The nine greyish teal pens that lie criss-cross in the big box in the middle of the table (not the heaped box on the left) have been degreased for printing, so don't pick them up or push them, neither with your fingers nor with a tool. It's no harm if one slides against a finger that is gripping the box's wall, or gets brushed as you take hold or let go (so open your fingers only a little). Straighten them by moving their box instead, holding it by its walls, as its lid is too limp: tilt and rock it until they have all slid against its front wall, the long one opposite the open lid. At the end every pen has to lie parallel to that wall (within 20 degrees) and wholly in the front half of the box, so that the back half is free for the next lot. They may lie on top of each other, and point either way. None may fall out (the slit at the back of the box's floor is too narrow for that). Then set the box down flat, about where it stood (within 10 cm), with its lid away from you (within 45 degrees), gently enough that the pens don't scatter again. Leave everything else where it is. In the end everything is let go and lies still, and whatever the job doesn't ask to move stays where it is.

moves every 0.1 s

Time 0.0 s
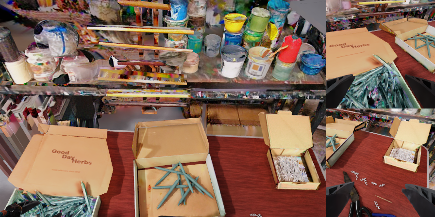C545 R615686323474559576594499533079e582663215 L414687333535556575591499458079e435661219

R496500505500502504494 L503500504499497496495
R493500510499504507494 L506500508498495492495
R491500512499505509500 L509499510499494491500
R494499508500503505500 L506499506500496494500
R493499508500503505494 L507499506499497494494
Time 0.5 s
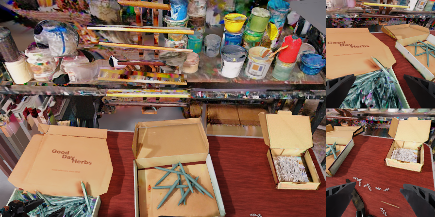C545 R612687327473558577596509527072e582665218 L417687336535554576593488466073e437664221

R491499511499504507494 L507500508498496493494
R489499513499504508500 L509499510498495492500
R492499510500503506500 L508499508499496493500
R492499510500502505495 L508499508499497494494
R491499511499502505495e502502505 L508500509498496494494
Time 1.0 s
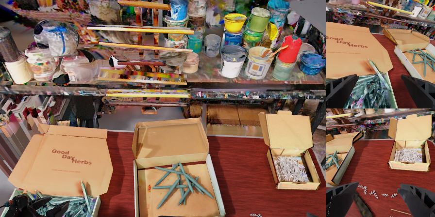C545 R608687332471556578596521520065e581668221 L420687340536553577593475474065e439667224

R489499513499502506500e503503506 L510499510498496494500
R489500512498502505500 L510499510497497494500
R490500511498503505500 L509499509498497494500e498503506
R490499511498502504494 L509499509498497495494
R490499512498501504494 L509501508496498496494
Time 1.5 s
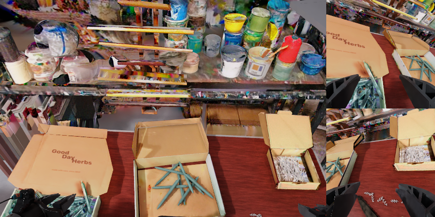C545 R603687337469556577594531515059e581670225 L424687344536554576592465482060e439669227

R489499512498501504500 L510499509497499496500
R490499512498501503500 L510498510497498496500
R489500512498501503500 L510499510497498495500
R489500512498501503500 L510500509497499496500
R493501506 L506503502497499499500
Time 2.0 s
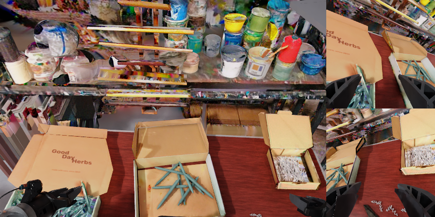C545 R598687343468556576592538511058e586669227 L429686349537555575590457487058e434667229

R493505503497499500494 L507504502496500499494
R491503508497500501494 L509502505496500498494e476485497
R489503509496499500500e530482498 L509503505495500499500
R489504508495498500500e528483501 L510503505495500499500
R488504508495498500500 L511502507495500499500
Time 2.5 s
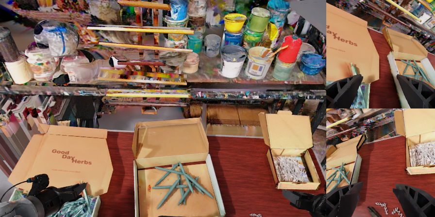C545 R594688347466560572591540509052e597663227 L432687352537559572588454492053e425662229

R489504509496499500500 L510503507495500499500
R489502510497499500500 L510503506496500499500
R493501506e517489504 L507501504
R493502505497499499494e515491507 L507501504497501501494e484490505
R491505506495499498494 L509501505495501501494e480489509
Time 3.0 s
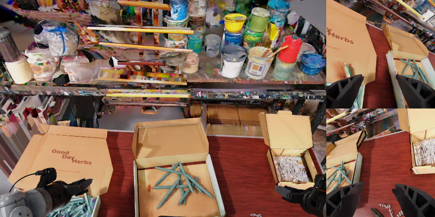C545 R589689351466565568591540507048e605659231 L436688354537564568588453496049e417659233

R488502509496498498500 L510503505495501502500
R488501510496498498500e519490516 L511502506495501501500
R489503510496498498500e519489517 L511501507496501501500e483492515
R489503510496497498500 L510501507496502502500e480488515
R490502509496498498500 L509503505495501501500
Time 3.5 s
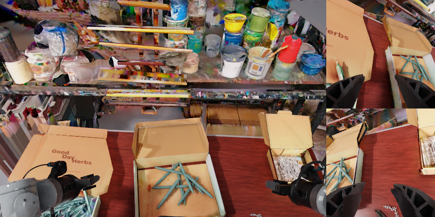C545 R584691356466571562592539507047e612656239 L441689357537570561589455498048e409655240

R490501509497498497494e514490518 L508502506495501502494
R489502508496498497494e516487520 L509502506495501503494e476479518
R490504508495498496500 L510502506495502503500e471470520
R490503509496497496500 L509506503494502504500
R488502510496497496500e515485526 L510505504495501503500
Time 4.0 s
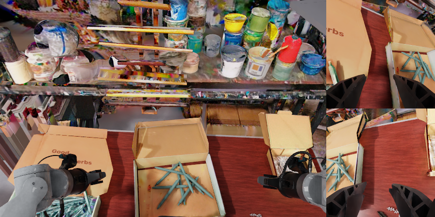C545 R578693359467577555594535507041e617653249 L446690360534577554591459501042e400646250

R490502509496498497500e517479524 L509503505496501503500e480471523
R492503507496497495495 L508503505495502503494e477463526
R491504508495497495495 L508506503494502505494
R488502509495497495500e506489529 L508506504494501505500
R488501510496498496500e506488529 L510504504494502504500
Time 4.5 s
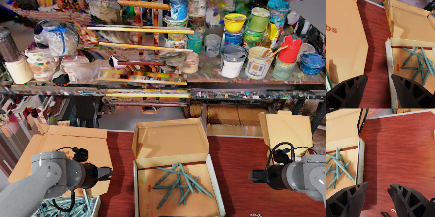C545 R572695363471584546595529508036e621648262 L451692362530584545594465503037e393635263

R490502509496498494500 L509504505495501505500e498493527
R493501507497498497500 L506501505498501503500e500498517
R490501507497498498494e501493520 L507501504497501503494
R490504507496498496494e500491524 L508504503495501504494
R490504508496497494500 L513504505495501504500
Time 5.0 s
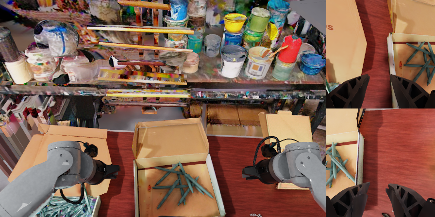C545 R568697366476589538597522509031e621645273 L454695363523590538596473505032e395637273

R488503509496498494500 L512504505495501504500
R488502507496498496500e495495525 L511503505496502503500
R487502507496498496494e496490525 L510504504496501503494e507504521
R491503508496499495494 L511505503495500504494e507501523
R488504507495498495500 L511506503494501505500
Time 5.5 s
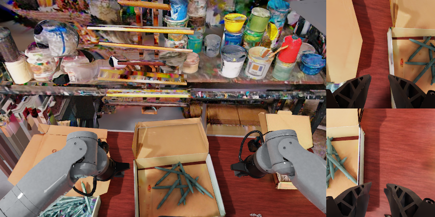C545 R563700368483594529598514510025e617644286 L458697364516594529598482506026e400643284

R487505507495498495500 L512506504495501504500
R488503507496498496500e494488523 L510504504496500503500
R488504505496498496500e495484523 L509505502496500503500e505493520
R492504506496499495500 L510507502495500503500e504490522
R489505506496499496500 L509508502495500504500
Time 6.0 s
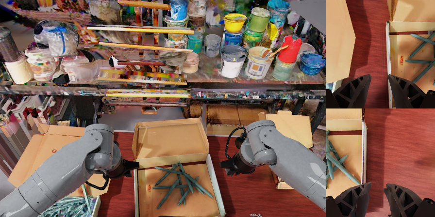C545 R557703371490597520599508512025e612641297 L463701365510597521599489507026e404643294

R487506505496499496500 L510508502495500504500
R488505504496499496500e489486522 L510507501495500503500
R489504504496499497500e492482521 L508506501496500503500e506491518
R494503506497499497500 L507506501497499502500e502486516
R493503505498500498500 L505505501497499502500
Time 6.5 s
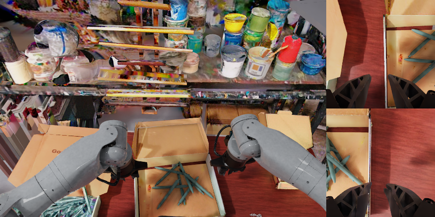C545 R552705372494599513599504513025e607637306 L467704366505599514599494508026e409642302

R493504502498500498500 L505506500497499502500
R494504502498500498500e495485512 L506506500
R494503502e496481513 L505505500498499501500e501488511
R498501503499500498500 L505504500e500483512
R496501502498500499500 L501503502498500502500
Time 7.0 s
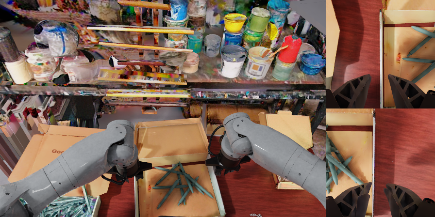C545 R549707373496599509599502512025e604633311 L470707365502599510599497510026e410639306

R496503502 L501504501
R496503502499500499500e495486509 L503503500498500500500
R497502501e496483510 L504503499e501487509
R499500503499500498500 L504503500499499501500e500483510
R498501502 L500502501
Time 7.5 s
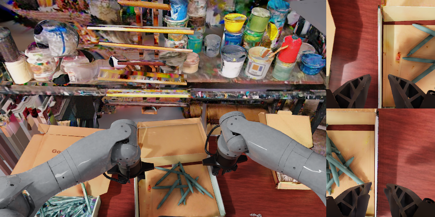C545 R547709374497600507599502512025e601629314 L471708365501600507599498511026e411635310

R497502501499500499500 L501502501498500501500
R497502501e494490507 L503503500
R496502501498500499500e493488508 L503503501499499501500e502487509
R499501502 L503503500e502484510
R498501502 L501502501499500501500
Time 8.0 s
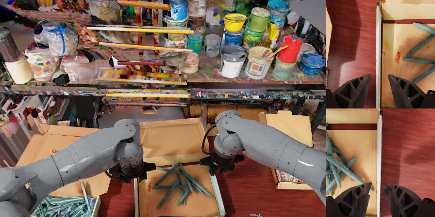C545 R545710374498600505599501512025e599626317 L472710365500600505599499512026e413631313

R497502501499500499500 L502503500
R497502501e494493506 L503502500499500501500
Re496493504 L502501500e502492506
R502499502 Le501491504
hold
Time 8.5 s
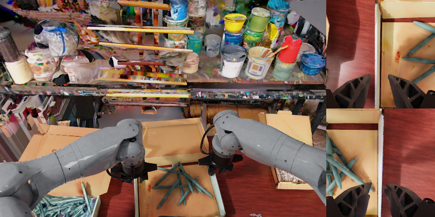C545 R545710374499600504599500512025e597625318 L473710365499600504599501512026e414629314

hold
hold
hold
R499505498 L500505499
R499510497 L499510497
R498513495 L498512495
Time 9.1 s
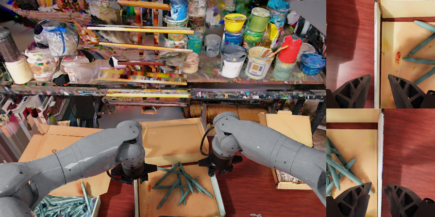C545 R545712374499600504599500512025e597626318 L473712365499600504599500512026e414630314

R498508496 L499508496
R499507498 L499508498e500493503
R500509500e497497503 L500509500e501493504
R500510499e496497503 L498508500
R501508500 L500508500
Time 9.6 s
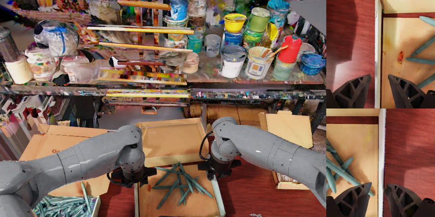C545 R544716373499600504599500512025e596626318 L473716365499600504599500512026e414629315

R500505501 L500506500
R500506499 L500506499
R500506499 L500506499
R499507499 L500507498
R499506499e496497503 L500507499e502496503
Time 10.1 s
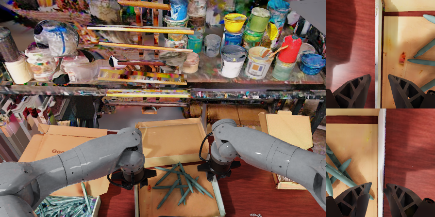C545 R544719373499600504599500512025e596627319 L473719364499600504599500512026e414630315

R499506499e496495503 L501506499e502495503
R501504501 L499504500
R500503501 L500504500
R500504500 L500504500
R499505499 L501505499
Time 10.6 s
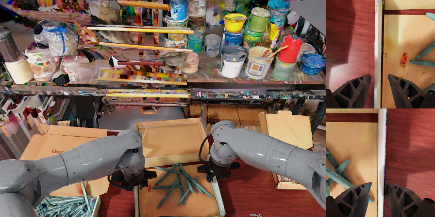C545 R544721373499600504599500512025e595626319 L473721365499600504599500512026e415629316

R500506499 L501506499
R500505499 L500506499
R500505499e496496503 L500505499
R499505499e495495504 L500505499
R501504501 L501505499
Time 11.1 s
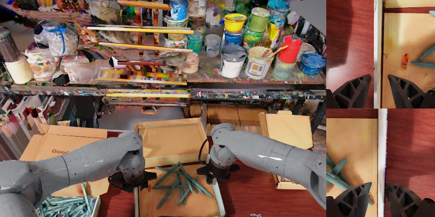C545 R544723373499600504599500512025e594625320 L473723365499600504599500512026e416630316

R500502501500500499475 L500504499499500500474
R500501500500500499475 L501502499500500500474
R499500499500500500488 L501501499500500500487
hold
hold
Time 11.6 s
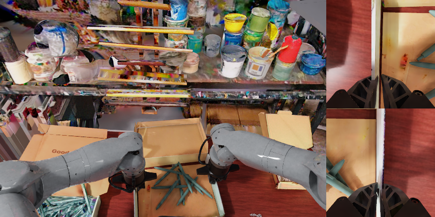C545 R544724373500600504599500512004e594625320 L473724365499600504599500513004e416630316

hold
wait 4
R501497496501500500497 L502497497501501500497
R503494491503501500497 L503494494503502500497
R504491489503502501497 L504491493503503500497
R504490489503502501497 L505490494503503500497
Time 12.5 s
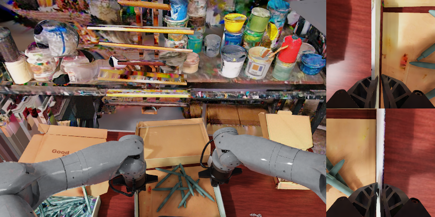C545 R546722369500600507600500510004e598624318 L474722362499600507599500510004e414629315

R503492494503501501497 L503492497503502500497
R501490498506501501497 L501490500506502500497
R501486500510502501497 L501486503509502501497
R502483500511502501497 L502484504511502501497
R501488500507501501497 L501488502507501500497
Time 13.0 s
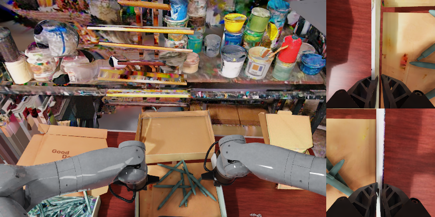C545 R547717367499598520600500507004e606622313 L475717363499598520600500507004e411628312

R501489500507501501497 L502489503507502500497
R502486501510502501497 L502486507509503501497
R503485500510503501497 L503485507510503501497
R502489500507502501497 L502489504507502500497
R502490501507501500497 L503490505507502500497
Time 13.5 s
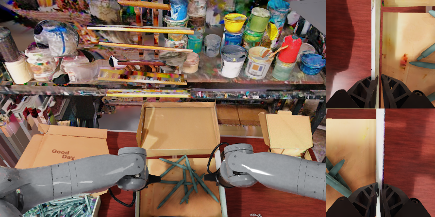C545 R548711367499594533600500503004e611621308 L476711365499594534600500503004e409627310

R503488503509502500497 L503488509508503500497
R504487502509503501497 L504487509509503500497
R503489502507502501497 L503489507508503500497
R503490503507502500497 L503490507507502500497
R503489505509502500497e506505492 L503489510508502500497
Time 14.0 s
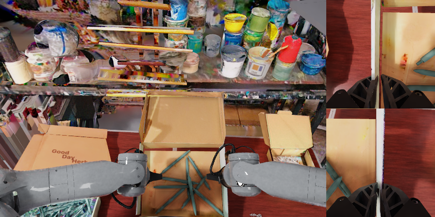C545 R550706368501588547600500498004e615620304 L478706369501588547600500499004e408626309

R503488505510502500497e507506491 L504488510509503500497
R502491503508502500497 L503490507508502500497
R502490503509501500497 L502489506509502500497
R502487504511501500497 L502487507511502500497
R502489502510501500497 L502489504510501499497
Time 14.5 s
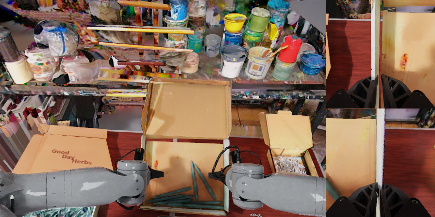C545 R552700370503578562600500495004e617622301 L479700374503578562600500496004e406626308

R501494500505500500497 L501495501505501499497
hold
hold
hold
hold
R500494503500499497497 L500500499500499498497
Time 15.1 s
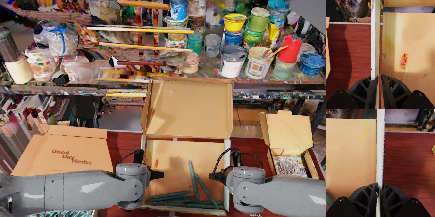C545 R552699370503577564600499496004e618621300 L480699374504577564600499495004e406626307

R500488504500498494497 L500501498499497495497
R499484506500497494497 L500502497499496494497
R499484506500497494497 L500501497499497493497
R499488505500498496497 L500501497499498495497
R498488505500498495497 L500501497500497496497
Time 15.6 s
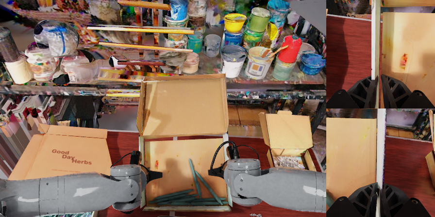C545 R552693372508578563599489501004e616619303 L480700372508577563599489500004e404626304

R499486505500498494497 L501502497500497494497
R498484506500498494497 L501502497499497493497
R498484506500497494497 L501502497499497493497
R499488505501498496497 L501501498500498496497
R498489504500499496497 L501501498500498496497
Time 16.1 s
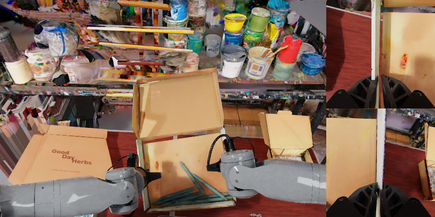C545 R551687373513577562598480505004e614616306 L481701371513577563598480504004e402627302

R498487504500498494497 L502502497499497494497
R497484506501497494497 L502501497499497493497
R497484506500497494497e490483510 L502501497500497493497
R497488505500498495497e491482509 L501501498500498496497
R498487505501498495497 L502501498500498496497
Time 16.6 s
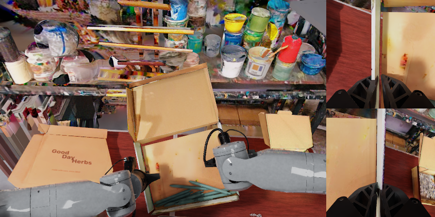C545 R550681375518576562595470509004e610610310 L482702369518576563595470508004e400627299

R497486505501498494497 L503501498500497494497
R496485505500498493497 L503502497500497493497
R496484505501497493497e487478510 L503501497500497493497
R497488504501498496497e489476507 L502500498500498495497
R498488504501498495497 L503500499500498496497
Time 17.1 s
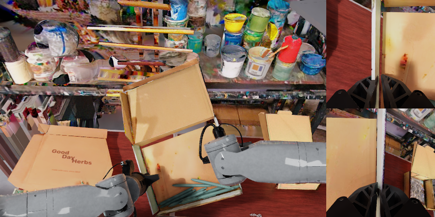C545 R549675376523574563591461513004e605602314 L483703368523574564591460512004e399628297

R497488504501498495497 L504501499500498495497
R496488504501498495497 L503501498500498495497e498506494
R496489504501498495497e486476505 L502501498500498495497e498506493
R496490504501499496497e484471505 L503501499500498496497
R498489504501499496497 L503500499500498496497
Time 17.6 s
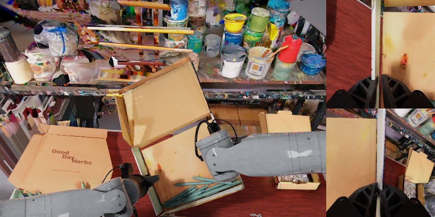C545 R548670377527572564587453515004e600594316 L485704367527572564587453515004e399630294

R499492503501499497497 L502499499500499497497
R498493502501499497497e489481501 L502500499500499497497
R498493502501499497497e485476501 L502500500500499497497
R498492504501499497497 L503499500501499497497
R498493503501499497497 L502499500
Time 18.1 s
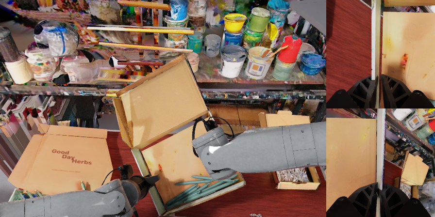C545 R547667378529570565584449517004e595587317 L486704366529570565585449516004e398630294

R498494502e487482499 L502500499500499498497
R498495502500499498497e485478498 L502500500
R499493503 L502499500500499498497
R499494503501499498497 L502500500501499498497
R498495502501499498497e487485499 L502501500500499497497
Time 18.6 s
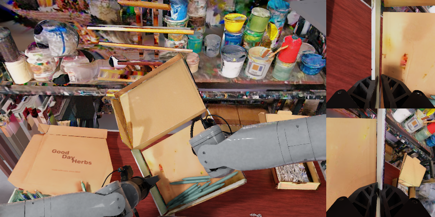C545 R546666378531569565583447518004e591581316 L487704366531569566583446517004e398630293

R498495502501500498497e484482498 L501501500
R498493503501499497497 L501499500500499498497
R498494503 L501499500
R498495502501499498497 L502500499500499498497
R498495502e485485497 L502500500501499497497
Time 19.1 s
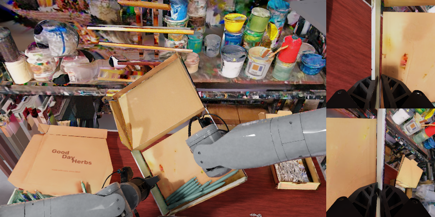C545 R546664378532568566581444519004e586576316 L487704365532568566581444518004e398631293

R498496501e484483496
R500496502
R500498502
R500498501
R500498501
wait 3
R502505500499502502497 L497500501499501503497
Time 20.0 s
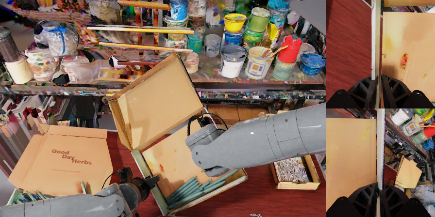C545 R545663378532568566580444519004e584572315 L487704366533567566580443518004e398631293

R504511499498503505497 L495499501498503506497
R506514498498504507497 L494497502498504508497
R506514498498504507497 L493496503498503508497
R504511498499503505497 L495497502499502505497
R504511498499502505497 L496498502499502505497
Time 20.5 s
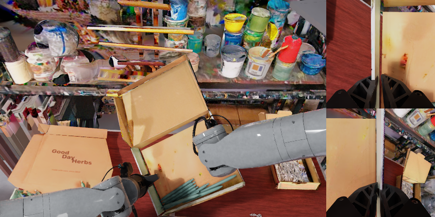C545 R547669377528573563587453515004e588575315 L485703366528572563587453516004e398629294

R504514497498502506497 L495498502498503506497
R505515496498503507497 L495498502498503507497
R504515496498503507497 L495498503499503507497
R503511497499503505497 L496499502499502505497
R502511497499502504497 L496500502499502504497
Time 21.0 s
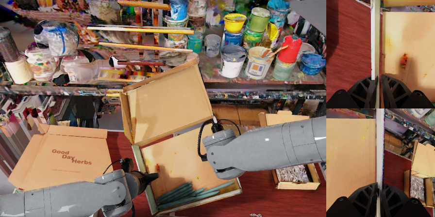C545 R549675376523577560592462512004e592579314 L482702367524577560592462512004e399628296

R502514497499502505497 L496500502499502505497
R502516496499503506497 L496501502499502506497
R502516496498503506497 L496501501499503506497
R502515496498502505497 L496501501499503506497
R501515497499502505497 L496500502499502505497
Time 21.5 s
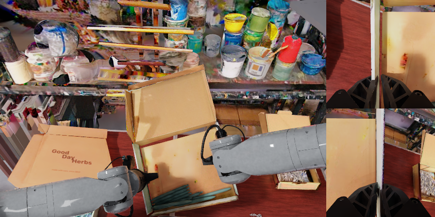C545 R549682374518580558595472509004e596583315 L480703368518580558595472509004e400628298

R501515496499502505497 L496501502499502505497
R501516496499502505497 L497501501499502506497
R501516496499502505497 L497501501499502506497
R501514496498502505497 L497501501499502505497
R501513496499502505497e509513499 L498501501499502504497
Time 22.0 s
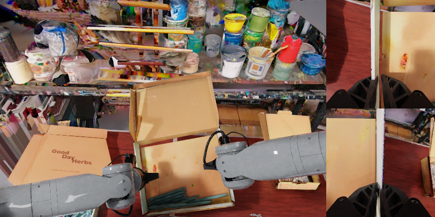C545 R549689373513582556598480506004e599587315 L479703369513582556598480506004e401628300

R500514496499502505497 L497501502499502505497e503505502
R500516495499502505497 L497502501499502505497e503505503
R500516496499502505497 L497502501499502505497
R500515496499502505497 L497501501499502505497
R500514497498502504497 L498502501498502505497
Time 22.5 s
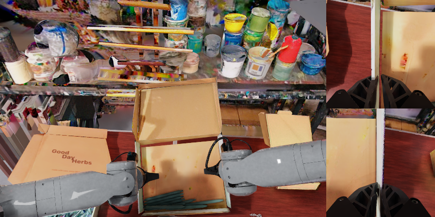C545 R549696371508584554599489503004e602592314 L477704369508584554599489503004e403629302

R500515497497502504497 L498504501497502504497
R499516497496502504497 L498504501497502504497
R499516497496502504497 L498504501497502504497
R500513497497502504497e507513498 L499503501497501504497
R500513497495502503497e506513499 L499505500496501503497
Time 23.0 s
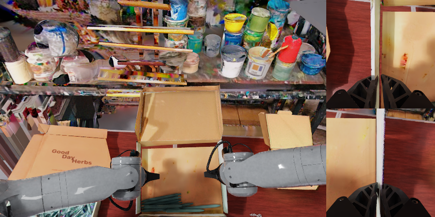C545 R549703370504587549600495501004e603597314 L476706369504587549600496500004e405629305

R499515497494501503497 L499507500494501503497
R499515498494501503497 L498507501493501503497
R499515498493501503497 L498507501493501503497
R499510500495501502497 L498504502496501502497
R499510500494501501497 L498507501494500501497
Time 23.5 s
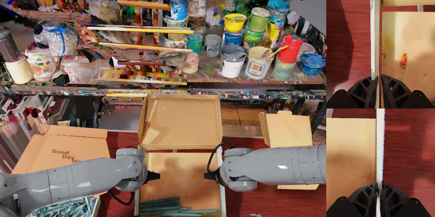C545 R548710368501592539600500499004e603601315 L476710369501592539600500499004e408629309

R499513499490500500497 L498511499491500500497
R498513501490500500497 L498511500490499500497
R499508502494500500497 L498507502493499501497
R500508502495500500497 L499506502495500501497
R499509500493500500497 L499508500494500500497
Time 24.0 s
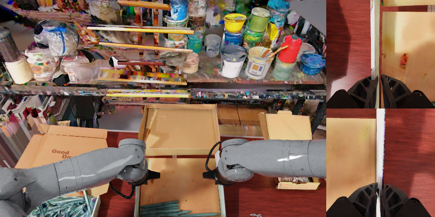C545 R548715368501597525600499500004e600603318 L476715368500597525600500499004e411630312

R499509500493501500497 L498508500493500500497
R499508501494501500497e496510503 L499507501494500500497
R500507501495500500497e497510502 L499506501495500500497
R500506500496500501497 L499504501496500501497
R500506500497500501497 L499504501497500501497
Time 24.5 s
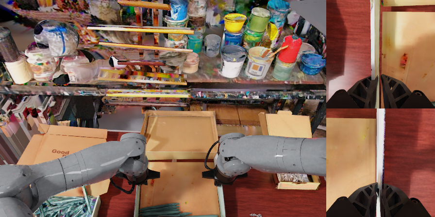C545 R548718368500599516600500500004e597606320 L476718368500599516600500499004e414631314

R499506500497501500497 L499505501497500500497
R499506500497501500497 L499505500497500500497
R500505500497500500497 L499505499497500500497
R501505499 L500505499497500500497
R500505499497500500497 L500505499497500500497
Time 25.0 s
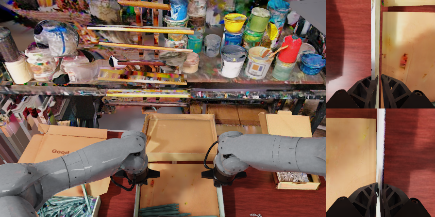C545 R548720368500599511600500500004e595608321 L475720369501599511600499500004e416631315

R500505499497500500497 L500505499497500501497
R500505500497500500497 L499505499497500501497
R499505499497500500497 L499505499
R499505499497500500497e499510500 L499505499497500500497
R499506499497501500497e500511500 L499505499497500500497
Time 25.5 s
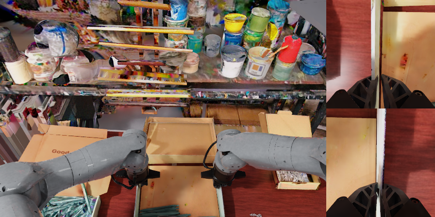C545 R548722368501600506600499500004e594610322 L475722368500600507600500500004e417632317

R499506499497501501497 L499504499497500500497
R500505499 L500505499497500500497
R501504500 L500504499
R500502500 L500502499
L500501498
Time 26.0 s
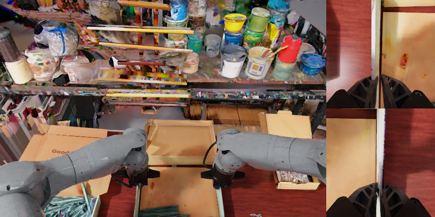C545 R548723368500600504600500499004e593612322 L475723369500600504600500500004e419632317

L500501498
L500501499
L500501499
L500501498
L500501498
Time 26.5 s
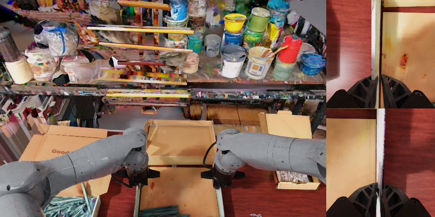C545 R548724368500600504600500499004e593612322 L475724369500600504600500500004e419632317

L500501499
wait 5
R500500499499500500522 L500501499500500500522
R500500499499500500522 L500501499500501500522
R500500500499500500515 L500500500500500500516
hold
hold
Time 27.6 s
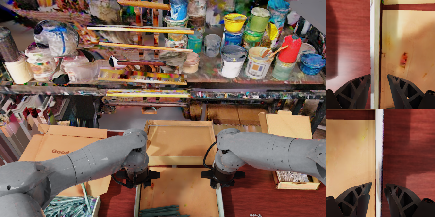C545 R548724368500600504600500499024e593612322 L475724368500600503600500500024e419632317

hold
hold
R500493499 L500493501
R500487499 L500487501
R501484501 L500483502
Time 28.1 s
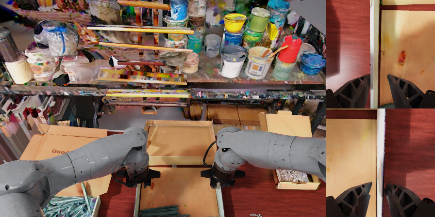C545 R547721367500600503600500499024e594611322 L476721367500600503600500500024e418631318

R501484501 L499483503
R501484501 L499484502
R501484501e510499495 L499484502
R501485501e510502495 L499486502
R499487500501500500525 L499485502501500500525
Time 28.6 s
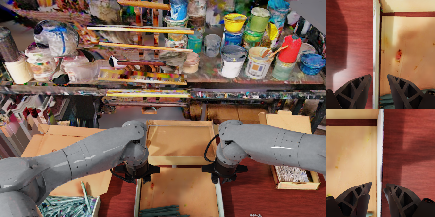C545 R548714368500600503600500499030e597609320 L476714367500600503600500500030e417628317

R500486499500500500525 L499484502500500500525
R501484501500500500514 L500483502500500500514e498485503
R502484502 L500484502e498484503
R501484501e508500495 L498484502
R501489501e507504496 L498490502
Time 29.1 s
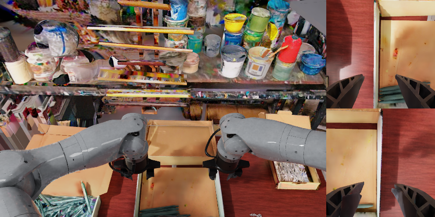C545 R548707368500600504600500499049e599607319 L476707368500600503600500500049e416623318

R499497500 L498496502
hold
hold
hold
hold
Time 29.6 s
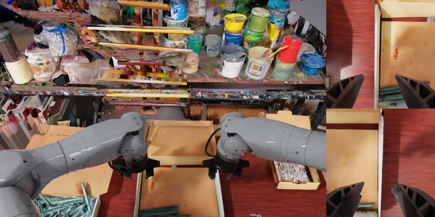C545 R547706368500600503600500499049e599607319 L475707368500600503600500500049e416623318

hold
hold
hold
hold
hold
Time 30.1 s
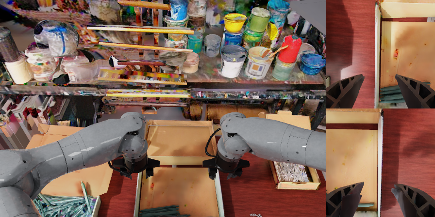C545 R548706368500600503600500499049e600607319 L475707368500600503600500500049e416623318

hold
hold
hold
hold
hold
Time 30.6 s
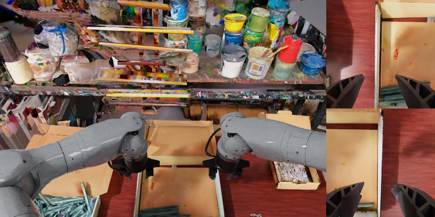C545 R548706368500600503600500499049e600607319 L475707368500600503600500500049e416623318

done
